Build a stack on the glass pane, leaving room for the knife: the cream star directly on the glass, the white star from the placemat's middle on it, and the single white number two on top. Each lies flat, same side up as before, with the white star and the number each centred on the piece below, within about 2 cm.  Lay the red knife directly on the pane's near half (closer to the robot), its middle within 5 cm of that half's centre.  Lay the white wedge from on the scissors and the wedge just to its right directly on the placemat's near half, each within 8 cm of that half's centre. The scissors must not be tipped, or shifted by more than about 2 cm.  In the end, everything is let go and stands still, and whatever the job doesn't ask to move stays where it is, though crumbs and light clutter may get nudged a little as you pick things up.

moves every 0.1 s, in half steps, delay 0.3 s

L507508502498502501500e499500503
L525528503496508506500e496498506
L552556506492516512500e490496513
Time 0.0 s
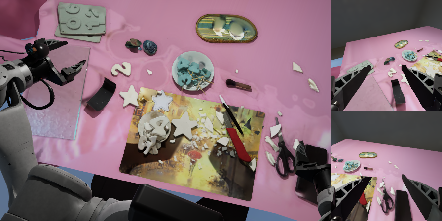C577 R602726282510558581599500488082e547714172 L438726348557557559571501430082e423717240

L573582500487524516500e486494520
L584604491483530522500e483494524
L586618477482534526500e482492526
L582626462483538528500e482490526
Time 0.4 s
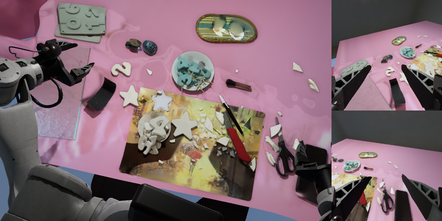C577 R602726282510558581599500488082e547714172 L448737349559564549563501423082e422716242

L570626449483538528500e483490524
L553618443486536529500e485490521
L536602443489530526500e485490517
L520578452491524521500e488492513
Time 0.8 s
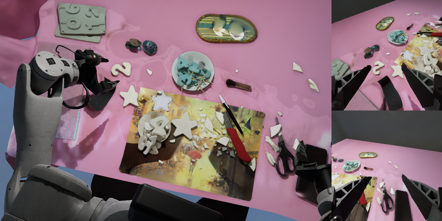C577 R602726282510558581599500488082e547714172 L464762341554580525541501409082e419714246

L509548469494516513500e493496509
L503518490500506504500e497498503
hold
hold
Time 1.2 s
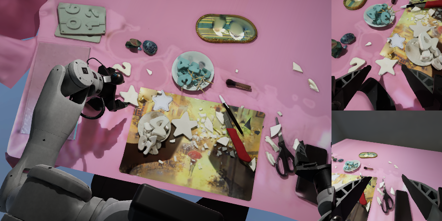C577 R602726282510558581599500488082e547714172 L469779332544589511525500403082e416713249

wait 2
L500508500500500500491
L501518502500500500491
L503524501498502501495
L503524503
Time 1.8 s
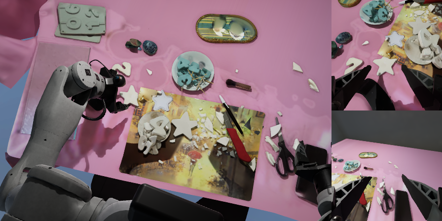C577 R602726282510558581599500488082e547714172 L469780332544589512524501403079e416713249

L503522503
L503522501
L503524501e498498505
L503524501e500498504
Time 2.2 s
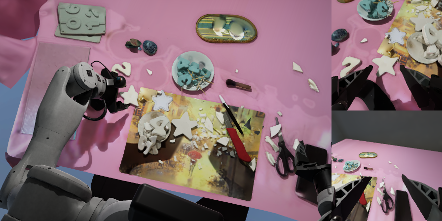C577 R602726282510558581599500488082e547714172 L469784332544589511523500403074e417713251

L500520500
L500514500
L502508499500500500460
L502502499500500500460
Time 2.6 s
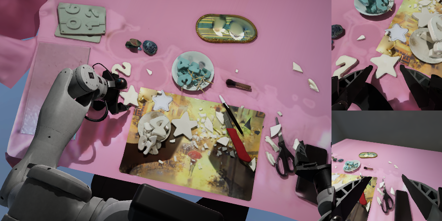C577 R602726282510558581599500488082e547714172 L469789332544589510524500403074e418714251

L503500501500500500460
L503500501500500500460
L503500501500500500460
L502502499500500500460
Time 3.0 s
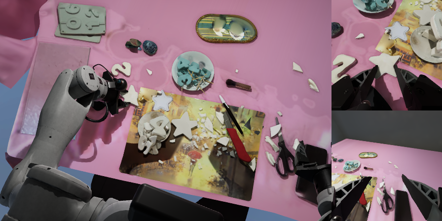C577 R602726282510558581599500488082e547714172 L469790332544589510524500403046e418714251

L502492499
L500480500
L500474500
L498474501
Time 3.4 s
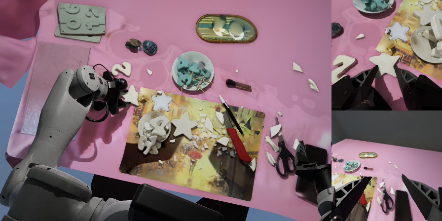C577 R602726282510558581599500488082e547714172 L469790332544589511524500403046e418714251

L499474498
L497474499
L499474498
L499474498
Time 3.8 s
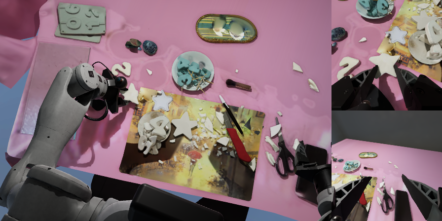C577 R602726282510558581599500488082e547714172 L469784332544589511524500403046e417713251

L499474498
L498474501e479486506
L498474501e477484507
L496474500
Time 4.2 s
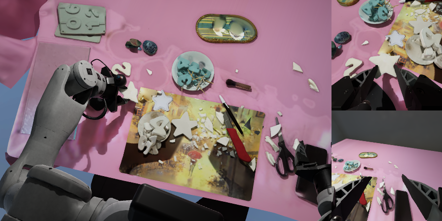C577 R602726282510558581599500488082e547714172 L469779332544589511524500403046e415712251

L499476498
L499476498
L499486498
L500494500e491492504
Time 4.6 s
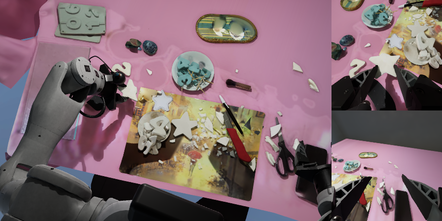C577 R602726282510558581599500488082e547714172 L469774332544589511524500403046e412710252

L499500498e491494504
hold
hold
hold
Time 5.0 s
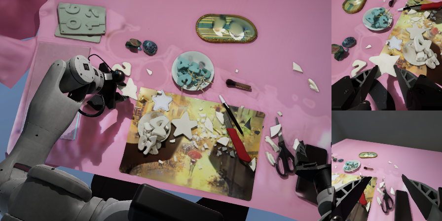C577 R602726282510558581599500488082e547714172 L469772333544589511524500403046e410709252

hold
L483504511500496500490e498498501
L441512540499482503490e495494508
L381518576500462504490e489490515
L332518597500448504490e485484521
L301514596501440502490e483482524
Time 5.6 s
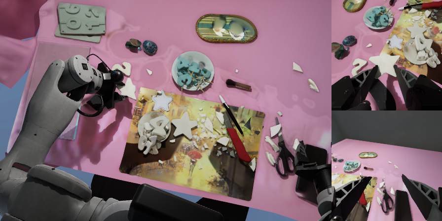C577 R602726282510558581599500488082e547714172 L464774335543590512528499404046e409708253

L295504586502438499490e483480524
L310500563502444499490e485482523
L347494542504454499490e488484518
L408494523503470497490e493490509
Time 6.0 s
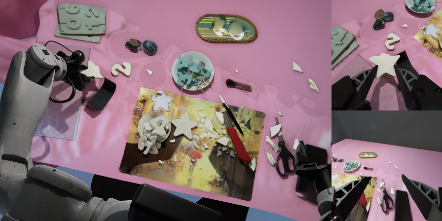C577 R602726282510558581599500488082e547714172 L427777354533590528564500424046e407705257

L462496508501488497490e498496505
L493498503
hold
hold
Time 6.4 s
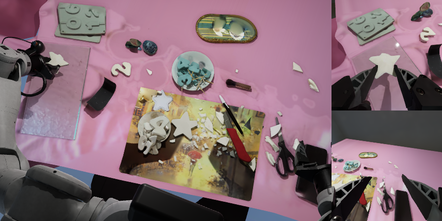C577 R602726282510558581599500488082e547714172 L405777359527589536580500440046e405703260

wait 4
L501510502
L503520501
L502526499
L502526499
L501528502
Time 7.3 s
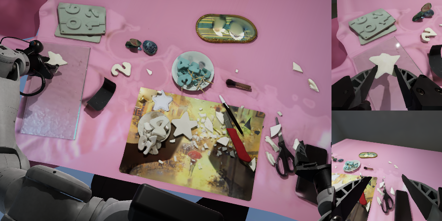C577 R602726282510558581599500488082e547714172 L405778360528589536580500440046e405703260

L501528502
L501526502
L502526499
L502522499
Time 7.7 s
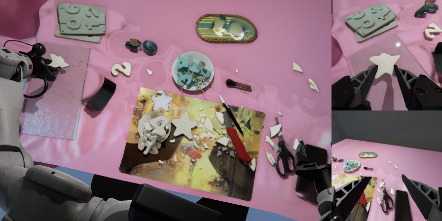C577 R602726282510558581599500488082e547714172 L405783360528589536580500440046e407704262

L500518500
L501508502501500502514
L501502502501500502514
L500500500500500500511
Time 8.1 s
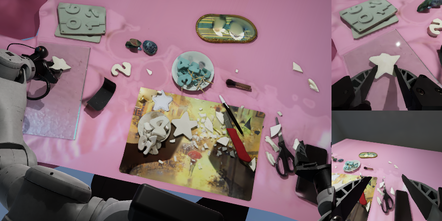C577 R602726282510558581599500488082e547714172 L406788360528589536580500440046e408705263

hold
L499492498
L500482500
L498476501
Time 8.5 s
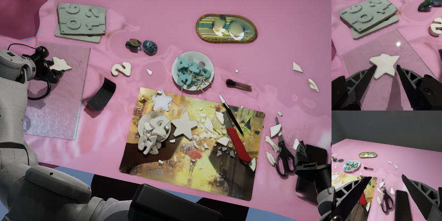C577 R602726282510558581599500488082e547714172 L406788360527589536580500440058e409705263

L497476499
L499476498499500503511
L499478498499500503511
L500478500500502500512
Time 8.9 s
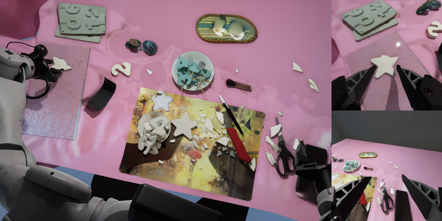C577 R602726282510558581599500488082e547714172 L406784360528589537580500440058e407704262

L497478499500500500507
L497476499500500500509
L499478498500500500507
L497488499
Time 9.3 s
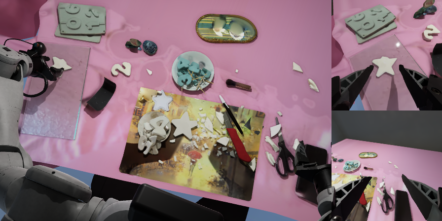C577 R602726282510558581599500488082e547714172 L406779360527589536580500440073e406703261

hold
hold
hold
L506500500e501500502
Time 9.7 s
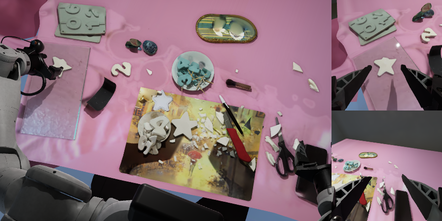C577 R602726282510558581599500488082e547714172 L406776360527589536580500440080e405703260

L525502503500506500500e502500506
L550504508499512498500e507502512
L579504515499516498500e512504519
L605500515499520498500e518506523
L625500514499526498500e522506528
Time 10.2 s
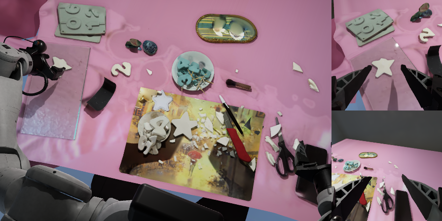C577 R602726282510558581599500488082e547714172 L410777360529589534578499437080e406703261

L641498510499530498500e524506534
L658496503499534498500e527504537
L669492492500538500500e529504540
L673488482500540500500e531502542
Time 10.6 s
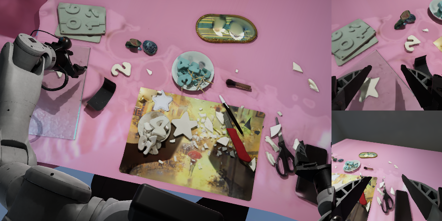C577 R602726282510558581599500488082e547714172 L434777362535589528566498425080e409704266

L676484472501542502500e533498545
L673482459501544504500e533496547
L666480446501544504500e534494545
L653482436502544506500e534490545
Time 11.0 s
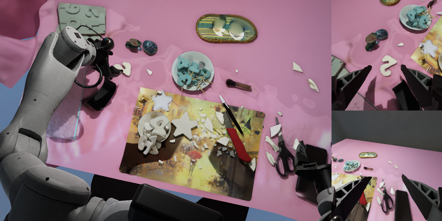C577 R602726282510558581599500488082e547714172 L469776358541590516542497409080e415704274

L639484427505546507500e533488545
L621486419505546509500e532484543
L602490413504544511500e531482542
L584494414504542511500e530480540
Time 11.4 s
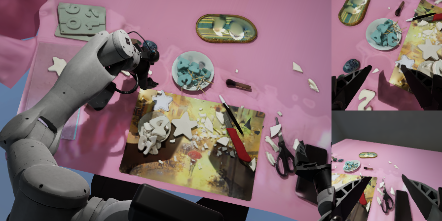C577 R602726282510558581599500488082e547714172 L500774344540592503511499401080e421702283

L564496415504540511500e527480537
L544500419507536512500e524478534
L530504424505532513500e520478531
L517508433505530513500e522480528
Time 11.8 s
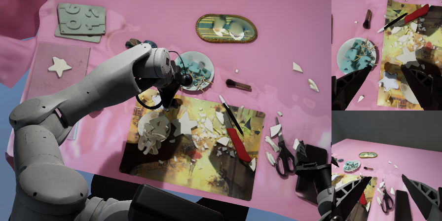C577 R602726282510558581599500488082e547714172 L517773325531595495482500402080e427699290

L506508444504526511500e518480523
L501506452504522509500e514482520
L498506467504518509500e513486516
L498504477505512507500e511490511
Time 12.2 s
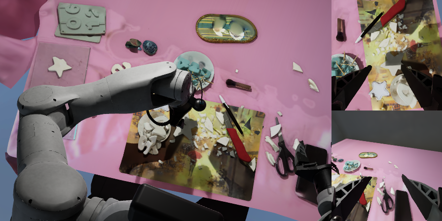C577 R602726282510558581599500488082e547714172 L520775310521597491461500408080e431695296

L499502487503506503500e505494507
L500500496e501496504
hold
hold
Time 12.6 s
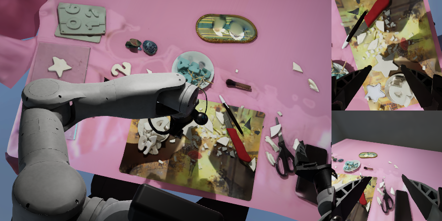C577 R602726282510558581599500488082e547714172 L519776304515598492453500412080e433693298

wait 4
L501510502
L503520501
L504526499
L503526497
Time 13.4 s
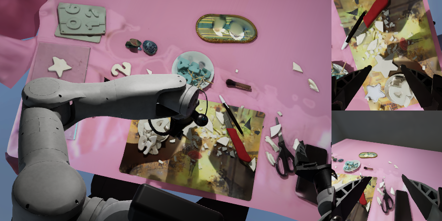C577 R602726282510558581599500488082e547714172 L519776305516599493453501412080e433693298

L502528499498502501500
L502528499
L502528499
L503528497
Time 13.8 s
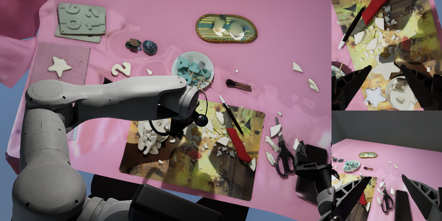C577 R602726282510558581599500488082e547714172 L520782305515598492453500412080e435694297

L501528497
L501526497
L501522497
L500518496
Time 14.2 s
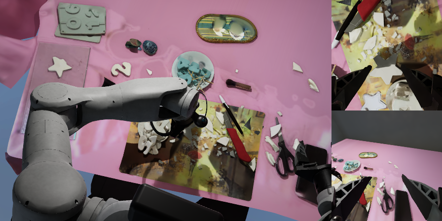C577 R602726282510558581599500488082e547714172 L520787305515598492453500412080e436696296

L501510497500502500460
L501506497500502500460
L501502497500500500460
L499502498500500500460
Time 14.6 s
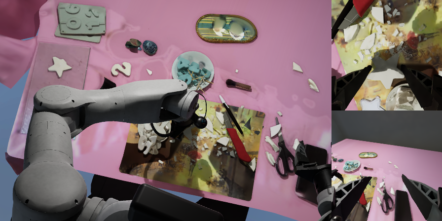C577 R602726282510558581599500488082e547714172 L520790305515598492452500412066e437698296

L500502500500500500460
L500502500500500500460
L502492499
L506482500
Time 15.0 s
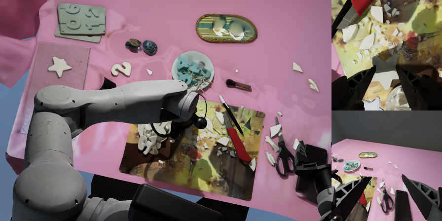C577 R602726282510558581599500488082e547714172 L520790305515599492452500412053e437698296

L507474502
L503472503
L501472504
L503470501
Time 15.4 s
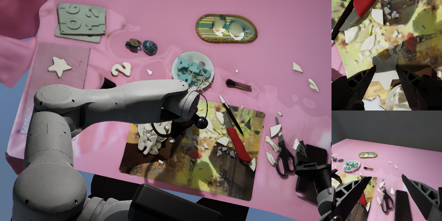C577 R602726282510558581599500488082e547714172 L521788305515599492452500412053e437697296

L503470501
L503470503
L503470503
L503470501
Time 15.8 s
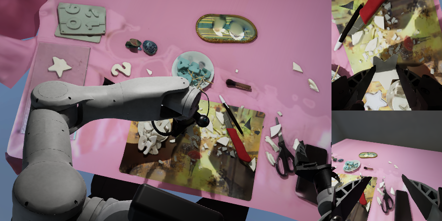C577 R602726282510558581599500488082e547714172 L521782305515599492452500412053e436695298

L503472501e496498500
L503472503e496498500
L504472499
L502472499
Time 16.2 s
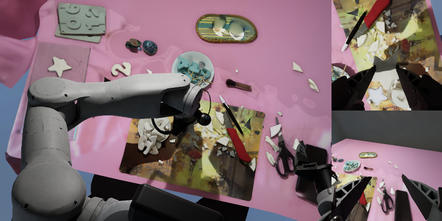C577 R602726282510558581599500488082e547714172 L521776306515599492452500412053e436693299

L501470504
L501470504
L503470503
L503470503
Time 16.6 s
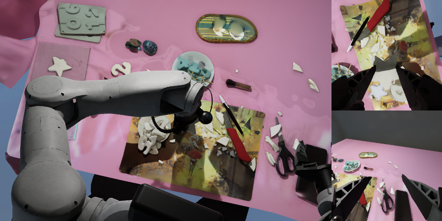C577 R602726282510558581599500488082e547714172 L522771305515599492452500412053e435691300

L503470501
L503470501
L503472501
L503472503
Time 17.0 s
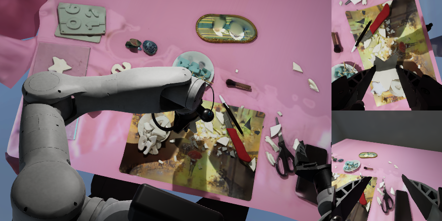C577 R602726282510558581599500488082e547714172 L522765306515599492452500412053e434689301

L503482501
L501492502
hold
hold
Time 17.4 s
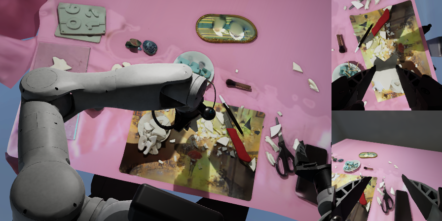C577 R602726282510558581599500488082e547714172 L523760306515599492452500412053e434687303

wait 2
L488508509499500503490e496496501
L452528531497494508490e482484503
L399552565491486516490e461470504
L350564599489476521490e446456504
L308562624491464521490e433444498
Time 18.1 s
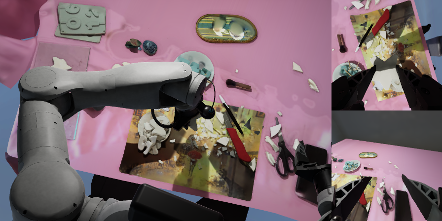C577 R602726282510558581599500488082e547714172 L519762308513599490453497412053e432684303

L276550636493452516490e421436490
L250530642497442508490e417434481
L237506641505436502490e418436472
L236482628514432499490e423440463
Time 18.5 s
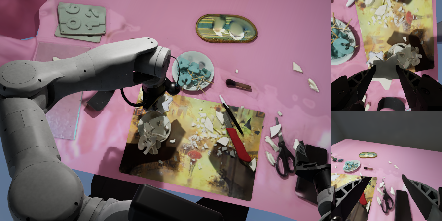C577 R602726282510558581599500488082e547714172 L484775329505598482475484404053e420675302

L248466608520436496490e433448460
L276458587523446498490e446460461
L324460560521458498490e459472467
L392472531514474499490e476484477
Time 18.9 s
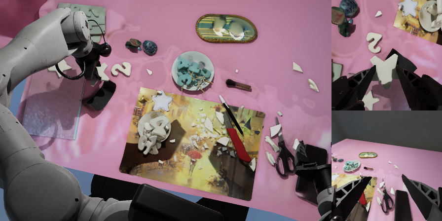C577 R602726282510558581599500488082e547714172 L433773354515599493520491402053e406664296

L455488511506490500490e490494491
L491498504
hold
hold
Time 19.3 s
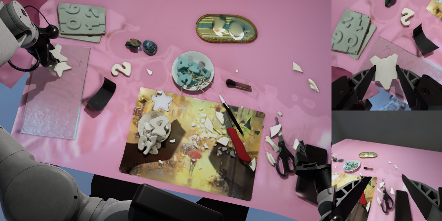C577 R602726282510558581599500488082e547714172 L409767362516598507539500408053e399660291

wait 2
L500510500
L500520500
L499526498
L497526499
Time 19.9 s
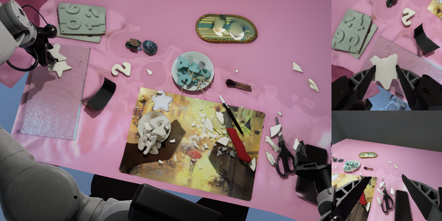C577 R602726282510558581599500488082e547714172 L409767363516598507539500408053e399660291

L497528499
L499528498
L499528496
L499528498
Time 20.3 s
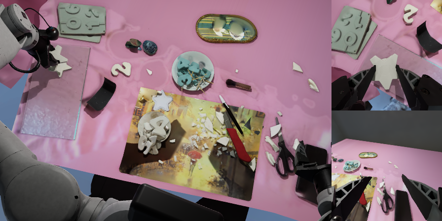C577 R602726282510558581599500488082e547714172 L409772363516598507539500408053e401662293

L497528499
L499528498
L499528496
L499526496
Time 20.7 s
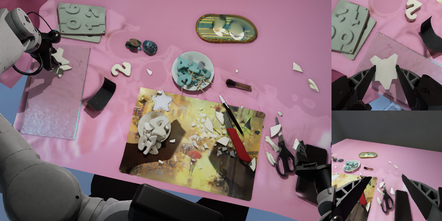C577 R602726282510558581599500488082e547714172 L409778363516598507539500408053e404665295

L499516498
L500516500
L501518502
L500516500
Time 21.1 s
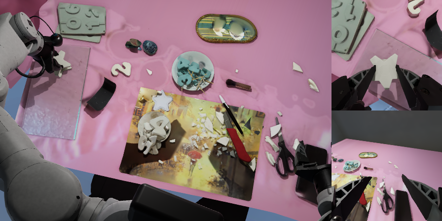C577 R602726282510558581599500488082e547714172 L409782362516598507539500408053e406669296

L500514500
L500514500
L499508498500498500514
L500502500500498500514
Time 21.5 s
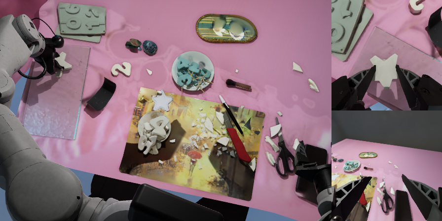C577 R602726282510558581599500488082e547714172 L409785363516598507539500408053e408671297

L500500500501500502511
L498500501
L498490501
L498482501
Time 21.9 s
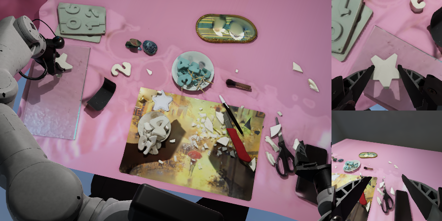C577 R602726282510558581599500488082e547714172 L409786362516599507539500408065e409671297

L498476501
L498476501
L496476501
L498476501
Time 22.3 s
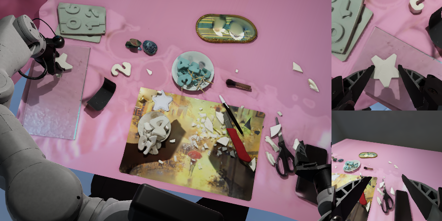C577 R602726282510558581599500488082e547714172 L409783362515599507539500408065e407669296

L498486501
L500494500
hold
hold
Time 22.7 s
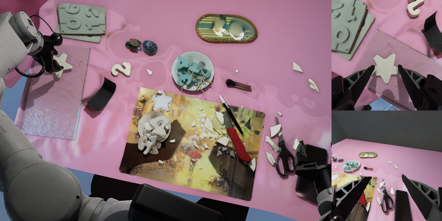C577 R602726282510558581599500488082e547714172 L409779363515599507539501408065e405667295

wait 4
L526502501498504501500e510500509
L594504498493518503500e526496524
L673496497491536505500e546488540
L713480490494548511500e557474549
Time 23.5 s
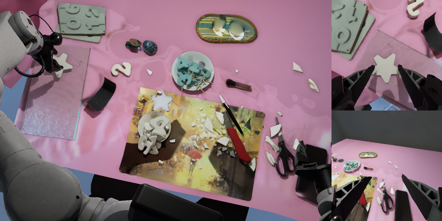C577 R602726282510558581599500488082e547714172 L410780362515599506539500408065e406666297

L698462485500550517500e561464547
L658456486506544515500e554462539
L598464492506530510500e535470525
L539482500504512505500e517486511
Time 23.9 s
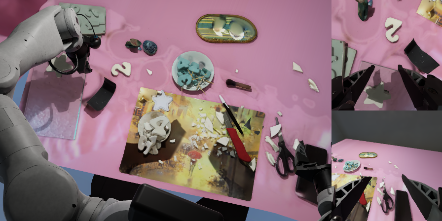C577 R602726282510558581599500488082e547714172 L445777359505600498511497401065e414662303

L510496503
hold
hold
hold
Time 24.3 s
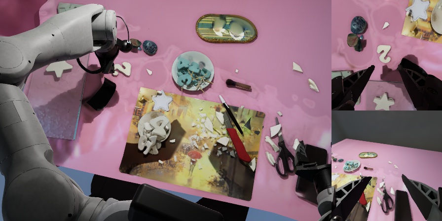C577 R602726282510558581599500488082e547714172 L457773357500600500499500400065e420658307

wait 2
L500510500500500500491
L500520500500500500491
L502528499500500500495
L502528499
L502528499
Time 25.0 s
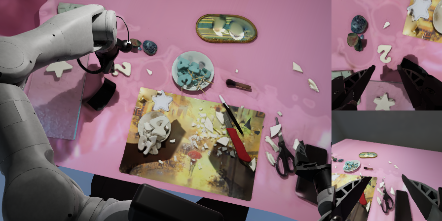C577 R602726282510558581599500488082e547714172 L457775358500600500499500400057e421659307

L502528499
L502528499
L502530499
L502530499
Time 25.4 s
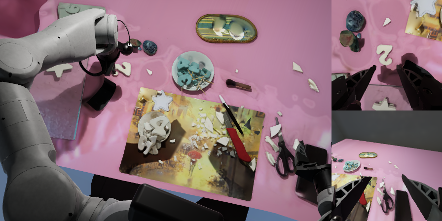C577 R602726282510558581599500488082e547714172 L457780358500600501499501400057e423662308

L501528497
L501528497
L502528499
L502524499
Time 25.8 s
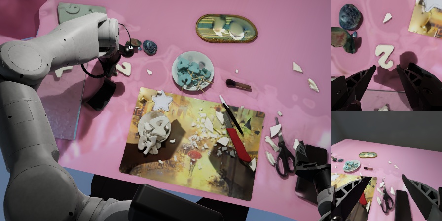C577 R602726282510558581599500488082e547714172 L457786358500600501499501400057e426666308

L501520497
L501512497498500501460
L502504499498500501460
L504500499499500498460
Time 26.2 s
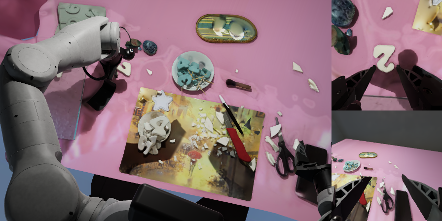C577 R602726282510558581599500488082e547714172 L457790358500600501499501400057e428669308

L501500497499500498460
L499500498500500500460
L500500500500500500460
L500492500
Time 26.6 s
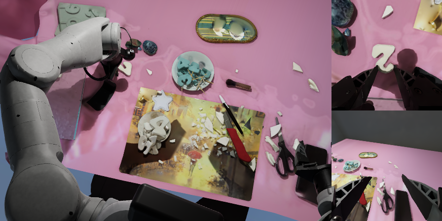C577 R602726282510558581599500488082e547714172 L457791358500600500499500400042e429670308

L500482500
L500476500
L500474500
L500474500
L498474501
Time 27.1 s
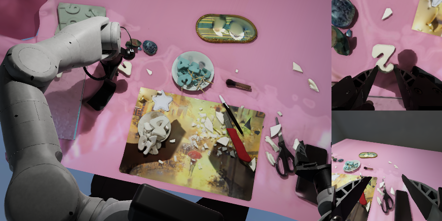C577 R602726282510558581599500488082e547714172 L457788358500600500499500400042e427668308

L498474501
L498474501
L500474500
L498474501
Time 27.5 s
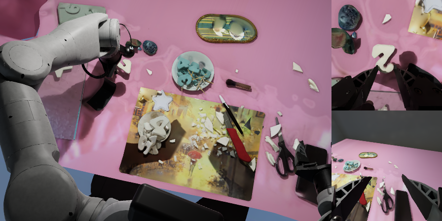C577 R602726282510558581599500488082e547714172 L457783358500600500499500400042e425665308

L498474501
L498474501
L500476500
L501476502
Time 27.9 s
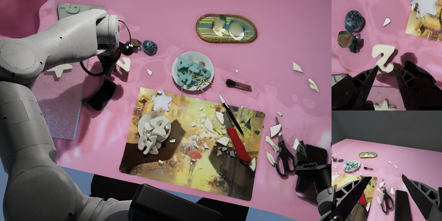C577 R602726282510558581599500488082e547714172 L457778358500600500499500400042e423662308

L500484500
L498494501
hold
hold
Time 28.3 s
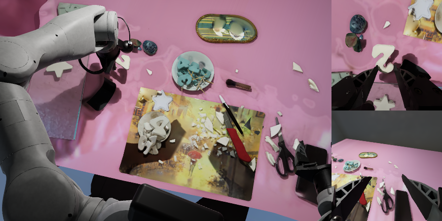C577 R602726282510558581599500488082e547714172 L457774358500600500499500400042e421659308

L478504504499498498490e492504495
L423514517499492496490e475512486
L347524527499484496490e455520472
L284524519500480500490e442522462
L257516500500480504490e440518457
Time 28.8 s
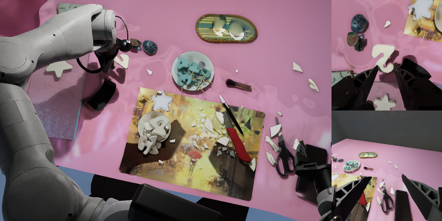C577 R602726282510558581599500488082e547714172 L452775360502600500500500400042e418660306

L276504482498484507490e448514460
L350498479500488506490e466508473
L437498486499494503490e485502489
L488500496
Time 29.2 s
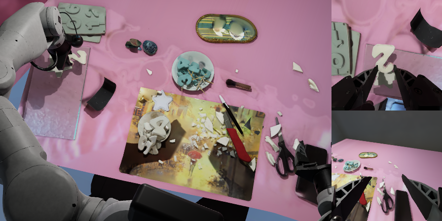C577 R602726282510558581599500488082e547714172 L408778362501600500511500401042e409663300

hold
hold
L504500500
L504500500
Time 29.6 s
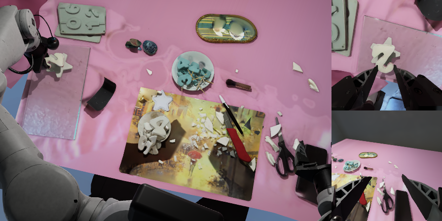C577 R602726282510558581599500488082e547714172 L400778360500600500514500401042e406664297

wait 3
L500510500
L500518500
L499524498
L499524498
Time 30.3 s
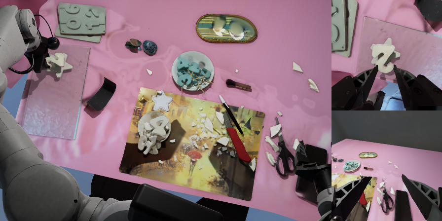C577 R602726282510558581599500488082e547714172 L400778360500600500514500401042e407665298

L499520498
L500516500
L501508502503500501514
L501504502503500501514
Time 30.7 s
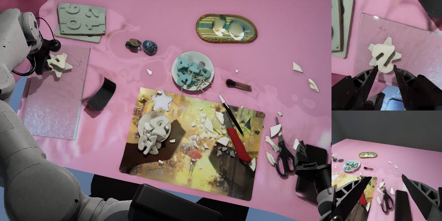C577 R602726282510558581599500488082e547714172 L400783360500600499514499401042e409667298

L498500501500500500512
L496498501
L500488500
L500478500
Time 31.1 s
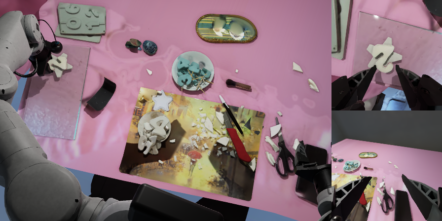C577 R602726282510558581599500488082e547714172 L400784360500600500514500401054e409668298

L498472501
L498470501
L499470503
L497470503
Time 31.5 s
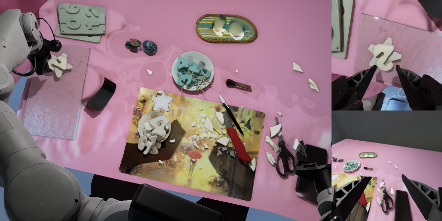C577 R602726282510558581599500488082e547714172 L400780360500600500514500401055e408666298

L498470501
L498470501
L499470503
L498470501
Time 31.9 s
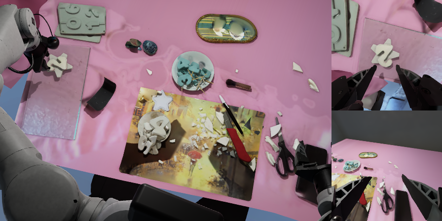C577 R602726282510558581599500488082e547714172 L400775360500600500514500401055e405662296

L498472501
L498474501
L498484501
L498494501
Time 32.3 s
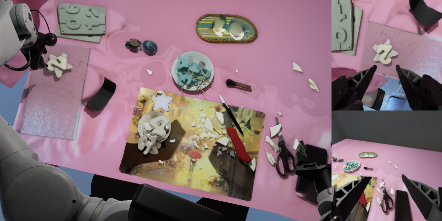C577 R602726282510558581599500488082e547714172 L400769360500600500514500401055e402659295

hold
hold
L508500503e503500503
L536504510500506500500e513502512
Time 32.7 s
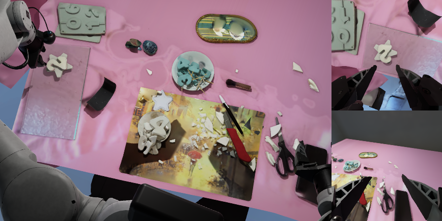C577 R602726282510558581599500488082e547714172 L400767360500600500514500401055e402658294

L578510519499516498500e529506525
L619514525499524498500e545510538
L654516526497528499500e561512547
L686516520497534497500e579514553
L712516506497540497500e591512553
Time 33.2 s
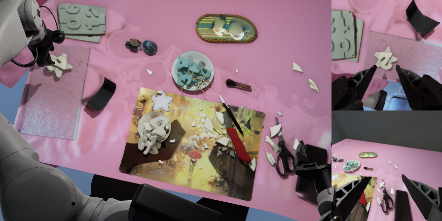C577 R602726282510558581599500488082e547714172 L413769363500600499505499400055e407659298

L731514488497544497500e603512550
L745510469497546497500e616512545
L750506448499548498500e626510537
L751502422499550498500e632506526
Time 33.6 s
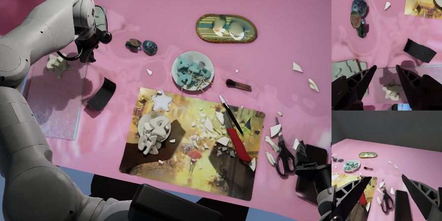C577 R602726282510558581599500488082e547714172 L454772364501600496480497402055e424661308

L741498398499552498500e636506514
L727494378502552499500e637504500
L710490361502550499500e632500487
L688488350501548497500e626498477
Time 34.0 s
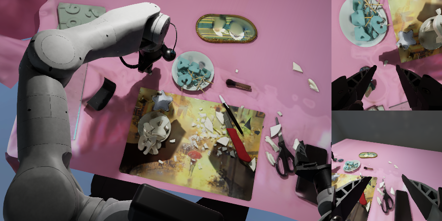C577 R602726282510558581599500488082e547714172 L503773350500600496448496415055e449663313

L661486345503546497500e616496468
L635486349504542499500e603496462
L608486357504538499500e592496460
L585486371502532499500e577496460
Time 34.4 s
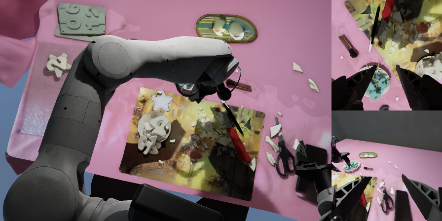C577 R602726282510558581599500488082e547714172 L541770320499600497423498436055e474663310

L564488394501526497500e559496464
L544492421501520497500e543496473
L525494454502512499500e525498482
L510498481e512500491
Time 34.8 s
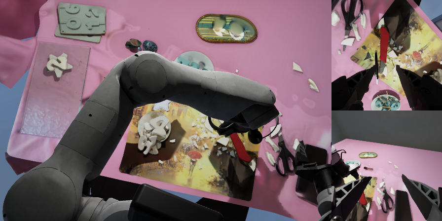C577 R602726282510558581599500488082e547714172 L559768295500600499411499455055e490662303

L504500494
hold
hold
hold
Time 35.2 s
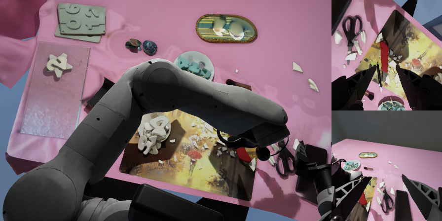C577 R602726282510558581599500488082e547714172 L562767289500600500408500460055e494662300

L502510499500500500493
L500518500500498500493
L501524497499498498495
L501526497
L501526497
L501526497
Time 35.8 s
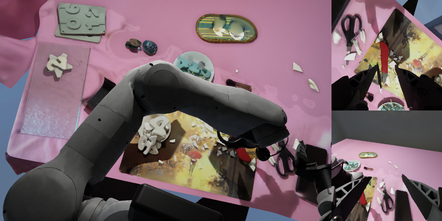C577 R602726282510558581599500488082e547714172 L562770289500600500409500459048e494664299

L501526497
L501526497
L502526499
L502526499500498500500e498530490
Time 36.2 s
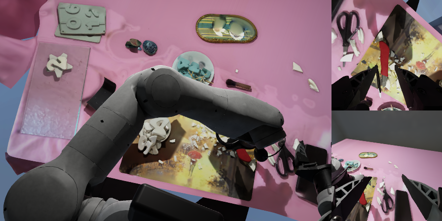C577 R602726282510558581599500488082e547714172 L562775289500600500409500459048e495667298

L501526497e496532491
L499528492
L499526496
L501526497
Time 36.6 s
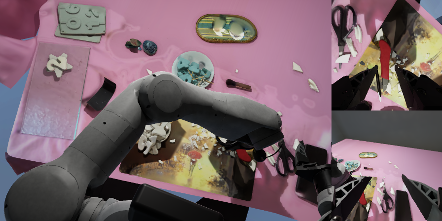C577 R602726282510558581599500488082e547714172 L562780289500600501409501458048e495672296

L501526497
L501526497
L501520497
L501516497
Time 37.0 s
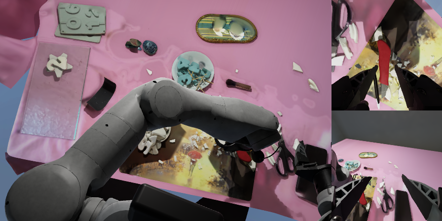C577 R602726282510558581599500488082e547714172 L562785289500600500409500458048e496676294

L501510497500500500460
L500504500500500500460e496510500
L500500500499500498466e494508500
L499500498499498498470
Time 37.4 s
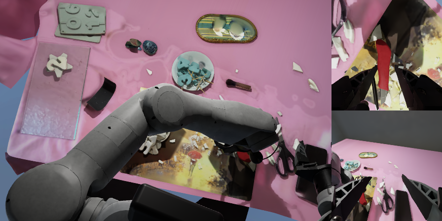C577 R602726282510558581599500488082e547714172 L562789289500600500409500458033e496678292

L502500499500500500470
L502500499500500500470
L500492500
L499482498
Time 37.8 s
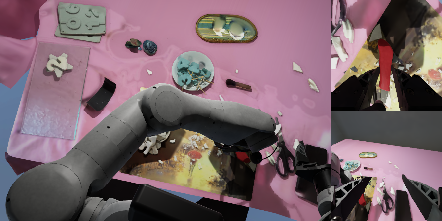C577 R602726282510558581599500488082e547714172 L562789289500600500409500458030e496679292

L503474501
L503472501
L501472504
L501472504
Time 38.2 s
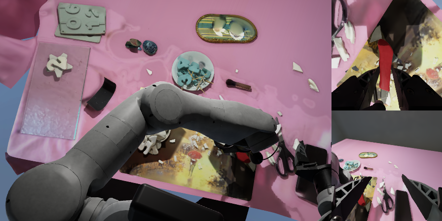C577 R602726282510558581599500488082e547714172 L562786288500600500409500458030e495677294

L501472504
L501472502
L501472502e489492511
L501472502e489494511
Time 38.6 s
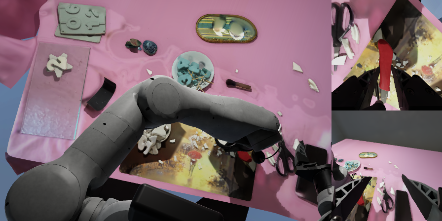C577 R602726282510558581599500488082e547714172 L562781288500600500409500458030e494674296

L502472499
L503472501
L501472504
L501472502
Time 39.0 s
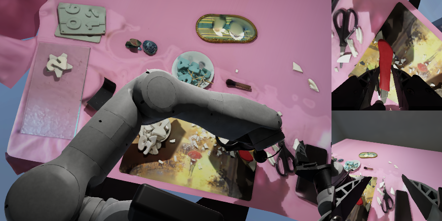C577 R602726282510558581599500488082e547714172 L562776288500600500409500458030e493672298

L501472502
L503474501
L501484504
L501494502
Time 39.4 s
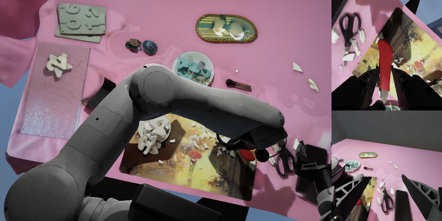C577 R602726282510558581599500488082e547714172 L562770288500600500409500458030e492669300

hold
hold
hold
L494500511e497496503
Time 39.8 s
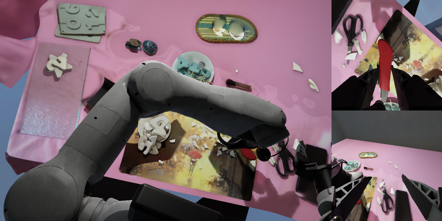C577 R602726282510558581599500488082e547714172 L562769289500600500409501458030e491667301

L473504541503496503490e485490512
L443512584508488505490e469480525
L410516623512482508490e452468536
L375512658515476511490e435458542
L341504677518468512490e417446545
L308492684517462511490e401438543
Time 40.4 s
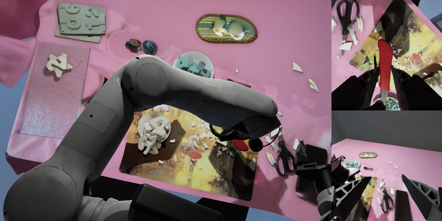C577 R602726282510558581599500488082e547714172 L551771302496600504413499451030e485663305

L278482679516456509490e385430536
L253470665516446509490e375428525
L237464634513440506490e366430509
L230462596511436500490e360434494
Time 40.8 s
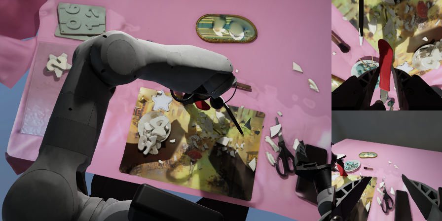C577 R602726282510558581599500488082e547714172 L514771337487598512429499430030e466652312

L232466555509430496490e356440477
L247476512507428491490e359452463
L273490472506428487490e363466450
L303506441505428485490e372480440
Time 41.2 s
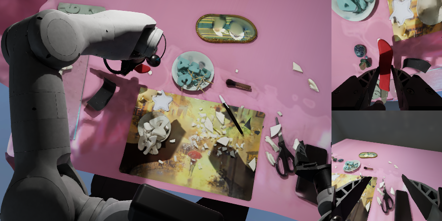C577 R602726282510558581599500488082e547714172 L460765357480597511468504405030e439640312

L345520416502432482490e385494435
L383532404499438481490e399506434
L417538401499444481490e415514436
L447540407498452484490e433518442
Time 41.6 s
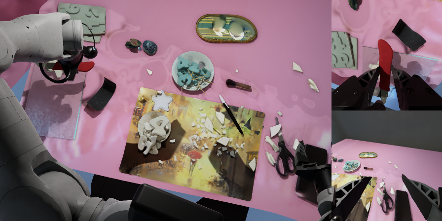C577 R602726282510558581599500488082e547714172 L419766346486599505519507402030e414635302

L471536421499462486490e450520453
L488528442500472489490e465516464
L495516465498484494490e479512480
L500506489499494498490e493506492
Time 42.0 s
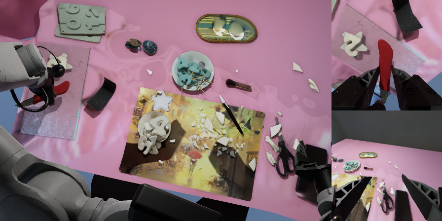C577 R602726282510558581599500488082e547714172 L406774327497600501552502415030e400638291

hold
hold
hold
hold
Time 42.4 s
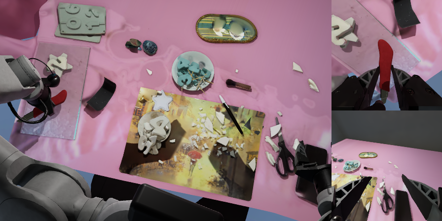C577 R602726282510558581599500488082e547714172 L406776323500600500558500419030e396640288

L500510500
L500520500
L497526497
L496528495
L494528496
L494528496
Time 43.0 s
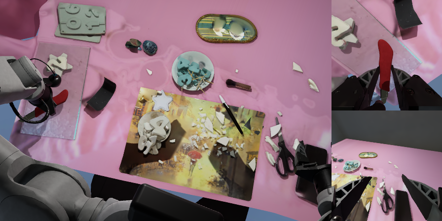C577 R602726282510558581599500488082e547714172 L406779323500600500559500419030e396642288

L497528497
L496530495
L496524495
L496518495
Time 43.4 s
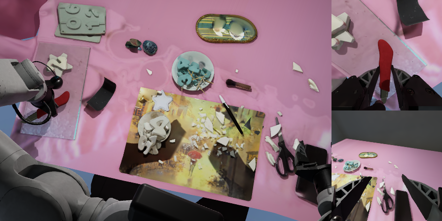C577 R602726282510558581599500488082e547714172 L406784324500600500559500419030e398646291

L497510499500502500514
L497504499500502500514
L497500499500500500511
L500498500
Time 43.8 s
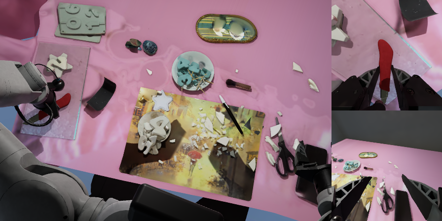C577 R602726282510558581599500488082e547714172 L406788323500600500559500419031e400648293

L500488500
L499480498
L501474502
L503472503
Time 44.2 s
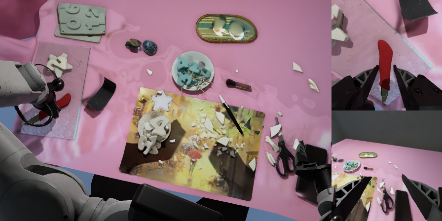C577 R602726282510558581599500488082e547714172 L405787323500600500558500419042e399648292

L503472503501500497506
L503472503501500497506
L501472504502500499506
L502472506
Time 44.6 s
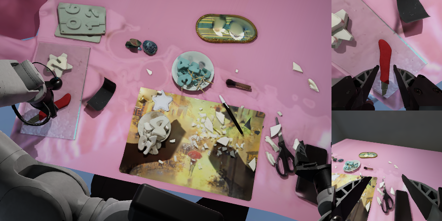C577 R602726282510558581599500488082e547714172 L405782323500600500558500419044e397645289

L502472506500500500505
L502470506
L504470505502500499505
L501472504
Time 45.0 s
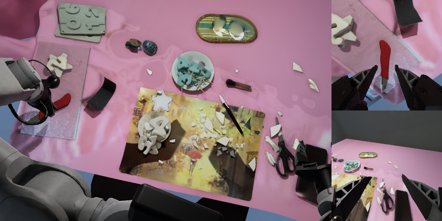C577 R602726282510558581599500488082e547714172 L405777323500600500559500419051e395641286

L500472504502502499505
L500472504
L501482502
L501494502
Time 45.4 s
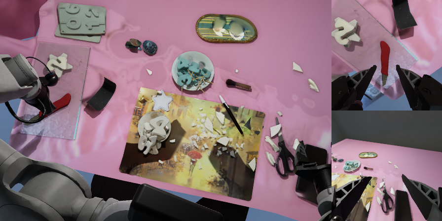C577 R602726282510558581599500488082e547714172 L405771323500600501559500419057e396636286

hold
hold
hold
R500506506e505500502
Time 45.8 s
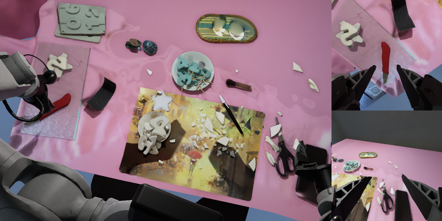C577 R602726282510558581599500488082e548714172 L406769323500600501558501419058e397633286

R498526522498496505500e523502508
R495552543495492508500e545504517
R496578555489492511500e561504524
R494602556483490511500e574500529
R499622548476490509500e581494533
R510634531470492505500e582488535
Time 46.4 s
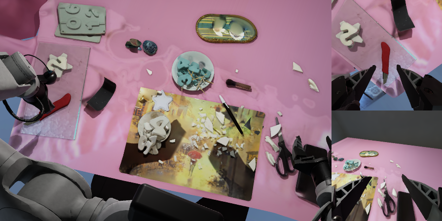C577 R601736290504561579600504492082e555714175 L406769323500600501558500419058e397633286

R523636510467496498500e580482533
R536626488466498494500e572478530
R545608472467500493500e560478526
R546580469476502492500e546480519
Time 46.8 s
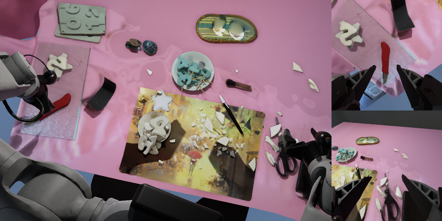C577 R603762296498576565600506495082e570712181 L406769323500600501558500419058e397633286

R533548479485502495500e528488511
R513520490493500498500e511496506
R504504499
hold
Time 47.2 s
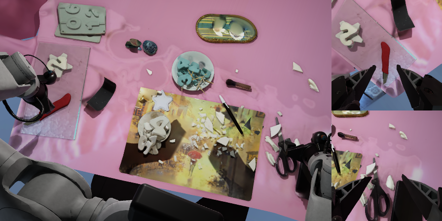C577 R612779291502586551600501494082e580709185 L406769323500600501558500419058e397633286

hold
hold
R499510498499494498460
R499518498499490498460
R500522496500488500473
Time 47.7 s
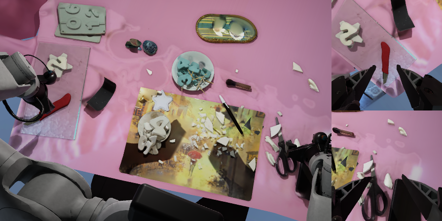C577 R612779291502587550600500494082e581708185 L406769323500600501558500419058e397633286

R500524496500486500493
R502526495500490500500
R500524496500494500500
R499524498
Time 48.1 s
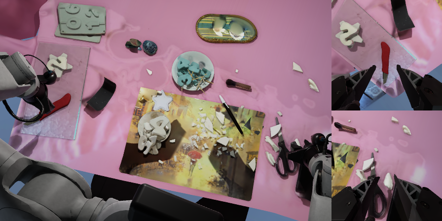C577 R612783290498586550600500503042e583707186 L406769323500600501558500419058e397633286

R500524500
R498520501
R500516500
R501508502500500500460
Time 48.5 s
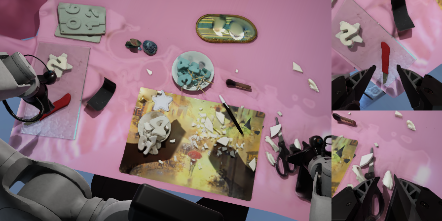C577 R612788290497586550600500506042e584707187 L406769323500600501558500419058e397633286

R501502502500500500460
R499500503500500500474
R498500501500500500478
R498500501500500500478
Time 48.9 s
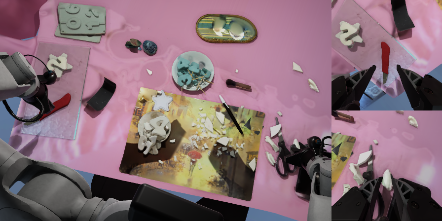C577 R612790290497587550600500506023e584707188 L406769323500600501558500419058e397633286

R500500500500500500478
R500490500
R498480501
R499462503
R498452501
R501456502
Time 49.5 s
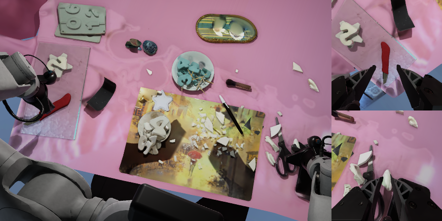C577 R612789290497587549600500506023e584707187 L406769323500600501558500419058e397633286

R498468501
R498484501
R498494501
hold
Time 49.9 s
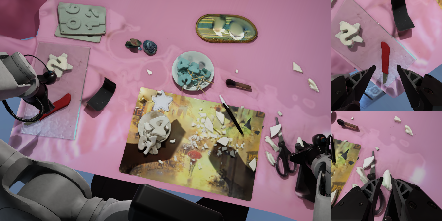C577 R612781290497587549600500506023e585705185 L406769323500600501558500419058e397633286

hold
R483500507502494499490e500500500
R440500523504478500490e500504506
R380502540505456502490e500506517
R327500546508436503490e500510528
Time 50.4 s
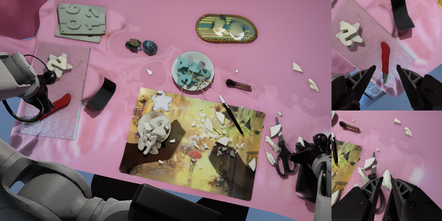C577 R611780290497586550600499508023e586705185 L406769323500600501558500419058e397633286

R284498530508418503490e500510532
R262500500506406504490e500510534
R259500465505400502490e502508538
R278502430502400499490e502506538
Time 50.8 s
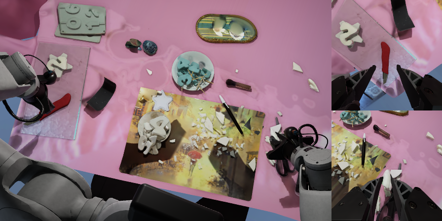C577 R578781297473584547587500550023e586706189 L406769323500600501558500419058e397633286

R312502401499402498490e501506536
R355502391498408494490e502504533
R398504398497422493490e501502530
R435504420500442494490e500502522
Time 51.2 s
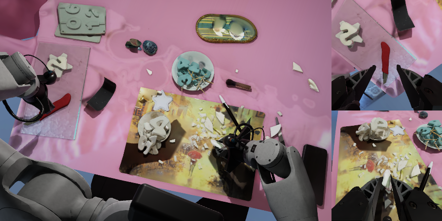C577 R533781283449584517531499595023e586708196 L406769323500600501558500419058e397633286

R467502453500466496490e501500513
R486500482500486500490e500500506
R496498500
hold
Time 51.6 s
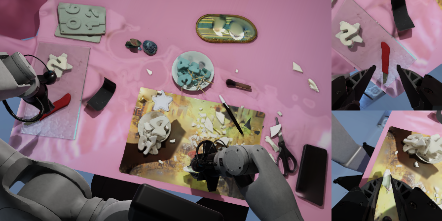C577 R519783265451587493488501599023e586708201 L406769323500600501558500419058e397633286

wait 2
R496510501
R496522501
R498528501
R500530500
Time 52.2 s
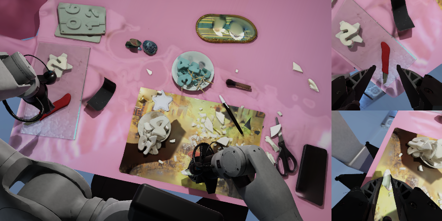C577 R518783265450586493486500599023e586708201 L406769323500600501558500419058e397633286

R500522500
R499516498
R499508498500500500514
R499504498500500500514e507496506
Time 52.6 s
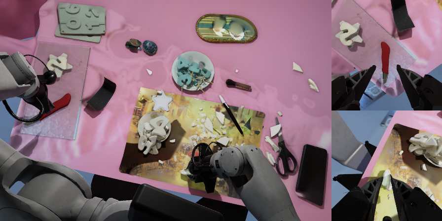C577 R518788266450586493486500599023e585709202 L406769323500600501558500419058e397633286

R498502501500500500511e508494505
R503500501
R502488499
R502476499
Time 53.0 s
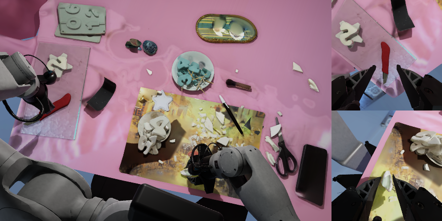C577 R518789266450586493486500599035e585709202 L406769323500600501558500419058e397633286

R501460502502500499507
R501448502502500499507
R499454503500500500507
R501466504
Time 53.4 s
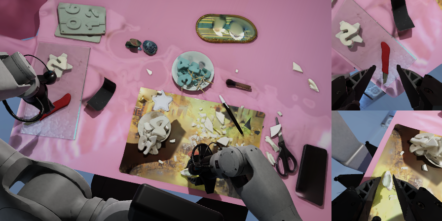C577 R518785265450587493486500599038e587708202 L406769323500600501558500419058e397633286

R501482502e515488505
R501494502e513490506
hold
hold
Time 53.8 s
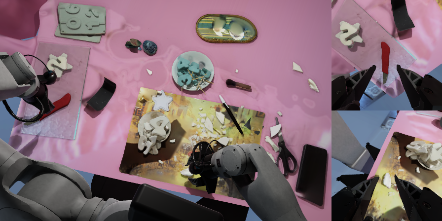C577 R518778265450586493487501599045e589706202 L406769323500600501558500419058e397633286

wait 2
R514506509503498497500e504496505
R551518532506494489500e513488523
R604532563508488477500e524478546
R655536590511484468500e532464565
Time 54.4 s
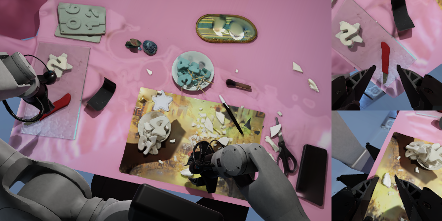C577 R519778266451587493486500599045e591704205 L406769323500600501558500419058e397633286

R696524606513484461500e537452574
R721504611510486455500e538442571
R728478607509490456500e534436566
R712458592508494460500e530436555
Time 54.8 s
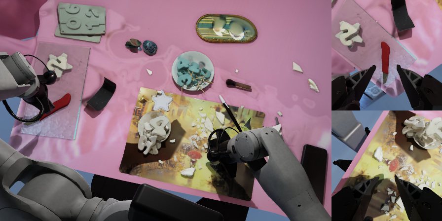C577 R547784282470595496474496596045e596698215 L406769323500600501558500419058e397633286

R674452566505496468500e523446538
R609464537502498482500e513466523
R544486515502500493500e505486509
R511498500
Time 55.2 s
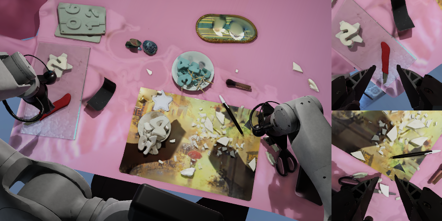C577 R588778300496600500467499594045e601688225 L406769323500600501558500419058e397633286

hold
hold
hold
hold
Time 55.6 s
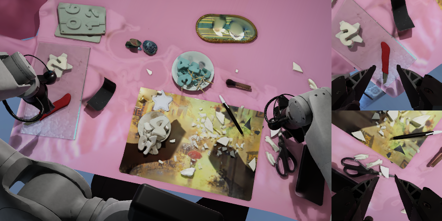C577 R594776302499600500467500594045e603685228 L406769323500600501558500419058e397633286

R501514497
R503528497499502498500
R501550491
R499564492
R500560489
R500548494
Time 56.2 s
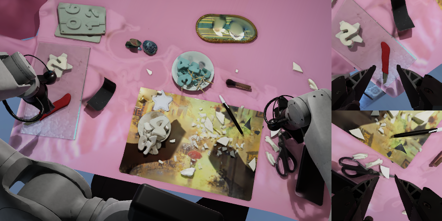C577 R594780302500600501468499595045e602686228 L406769323500600501558500419058e397633286

R499532498
R499520496
R499510498498502501460
R499506498498502501460
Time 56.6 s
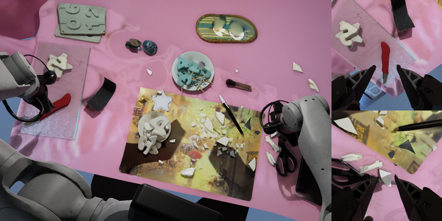C577 R594790301500600500468500595045e599689230 L406769323500600501558500419058e397633286

R497502499500500500470
R497502499500500500472
R497502499500500500472
R499502498500500500472
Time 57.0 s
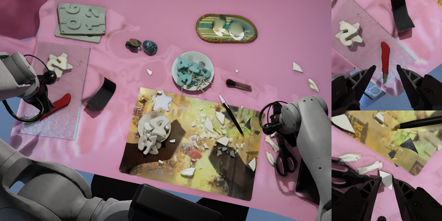C577 R594791301500600500469500595029e598690230 L406769323500600501558500419058e397633286

R499488498
R499476498
R501454502
R500440504
R500448504
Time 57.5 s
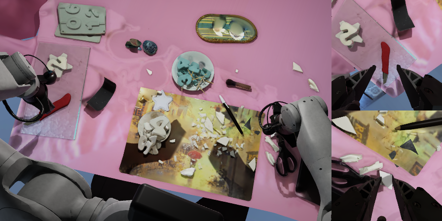C577 R594789300500600500469500595029e599689229 L406769323500600501558500419058e397633286

R497462503
R499480503
R500492504e504488505
Re504490505
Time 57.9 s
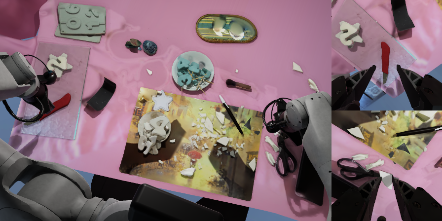C577 R594780300500600500469500595029e602686228 L406769323500600501558500419058e397633286

hold
hold
hold
R489502500e499500503
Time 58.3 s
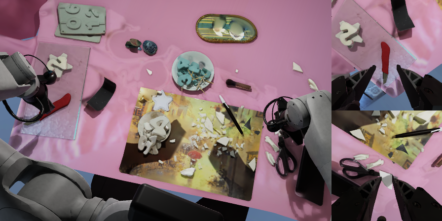C577 R594779301500600500469500595029e603684228 L406769323500600501558500419058e397633286

R456508502499498498490e494506511
R411514502e485514521
R365520501498492501490e476520531
R340522487498492501490e470522538
R322518473500492500490e464522540
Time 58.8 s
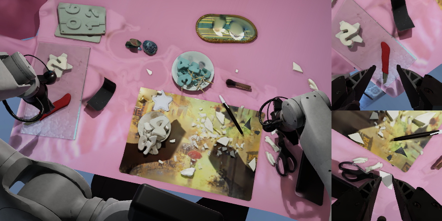C577 R586780302501600500469500595029e601686230 L406769323500600501558500419058e397633286

R315510456500490500490e462522540
R319502442500490500490e458522540
R333494430501490502490e459520537
R355490425500492504490e461516532
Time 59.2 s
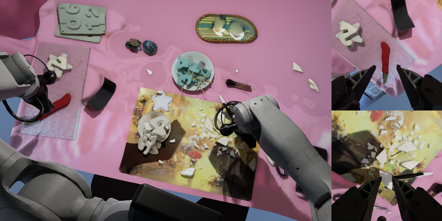C577 R551784297502600500466501594029e595690237 L406769323500600501558500419058e397633286

R384488429499492503490e465514526
R415488441499494503490e472510522
R449492462e484506513
R479498485e493502505
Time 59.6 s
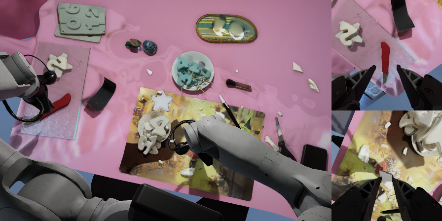C577 R522782283501600500463500593029e588693244 L406769323500600501558500419058e397633286

R495500498
hold
hold
hold
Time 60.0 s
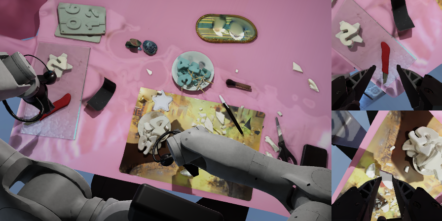C577 R516781278500600500461500592029e585694246 L406769323500600501558500419058e397633286

R497512499
R497526499
R499538496
R499540498
R499530498
R499520498
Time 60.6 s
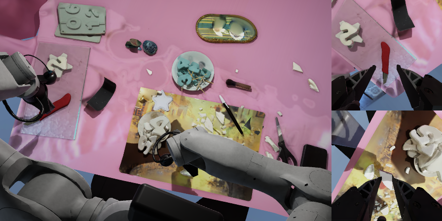C577 R515785278500600500461500592029e584695245 L406769323500600501558500419058e397633286

R497510499500498500514
R499502498500498500514
R498500501502500499512
R500500500
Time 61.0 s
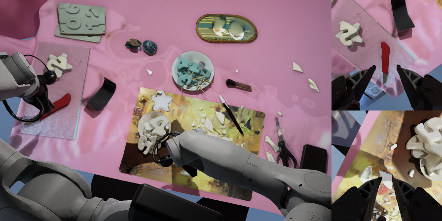C577 R515790278500600500461500592030e582697244 L406769323500600501558500419058e397633286

R499488498
R497476499
R501456502500498500507
R501442502500498500507
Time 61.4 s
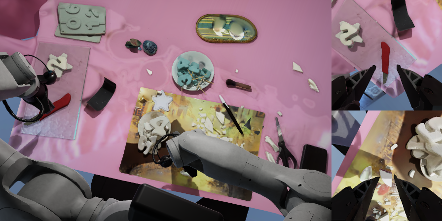C577 R515789278500600500461500592042e583697245 L406769323500600501558500419058e397633286

R500436504500500500511
R499438503500500500508e516460524
R499450503500500500508e513462523
R501464504502500499505
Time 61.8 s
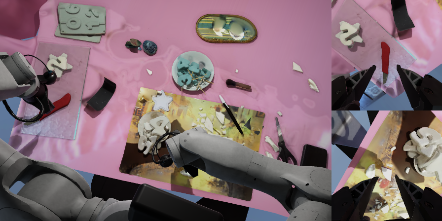C577 R515779277500600500460500592052e585693247 L406769323500600501558500419058e397633286

R502482499
R502494499
hold
hold
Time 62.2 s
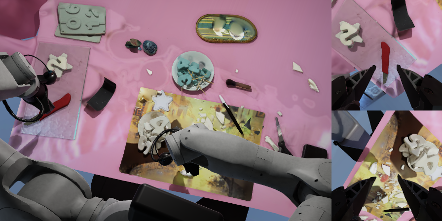C577 R515771278500600500461500592060e587688250 L406769323500600501558500419058e397633286

hold
hold
hold
hold
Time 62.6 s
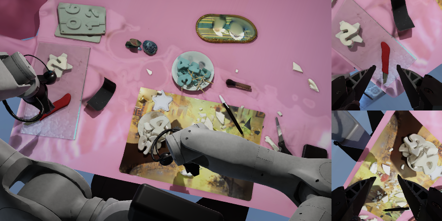C577 R515771278500600500461500592060e587688250 L406769323500600501558500419058e397633286

hold
hold
hold
hold
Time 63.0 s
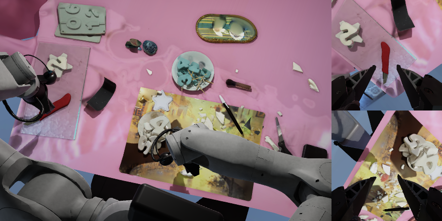C577 R515771278500600500461500592060e587688250 L406769323500600501558500419058e397633286

hold
hold
hold
hold
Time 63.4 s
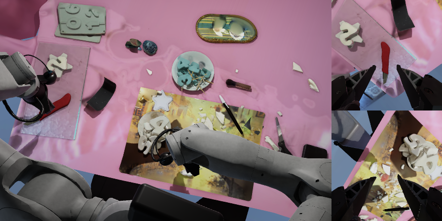C577 R515771278500600500461500592060e587688250 L406769323500600501558500419058e397633286

done
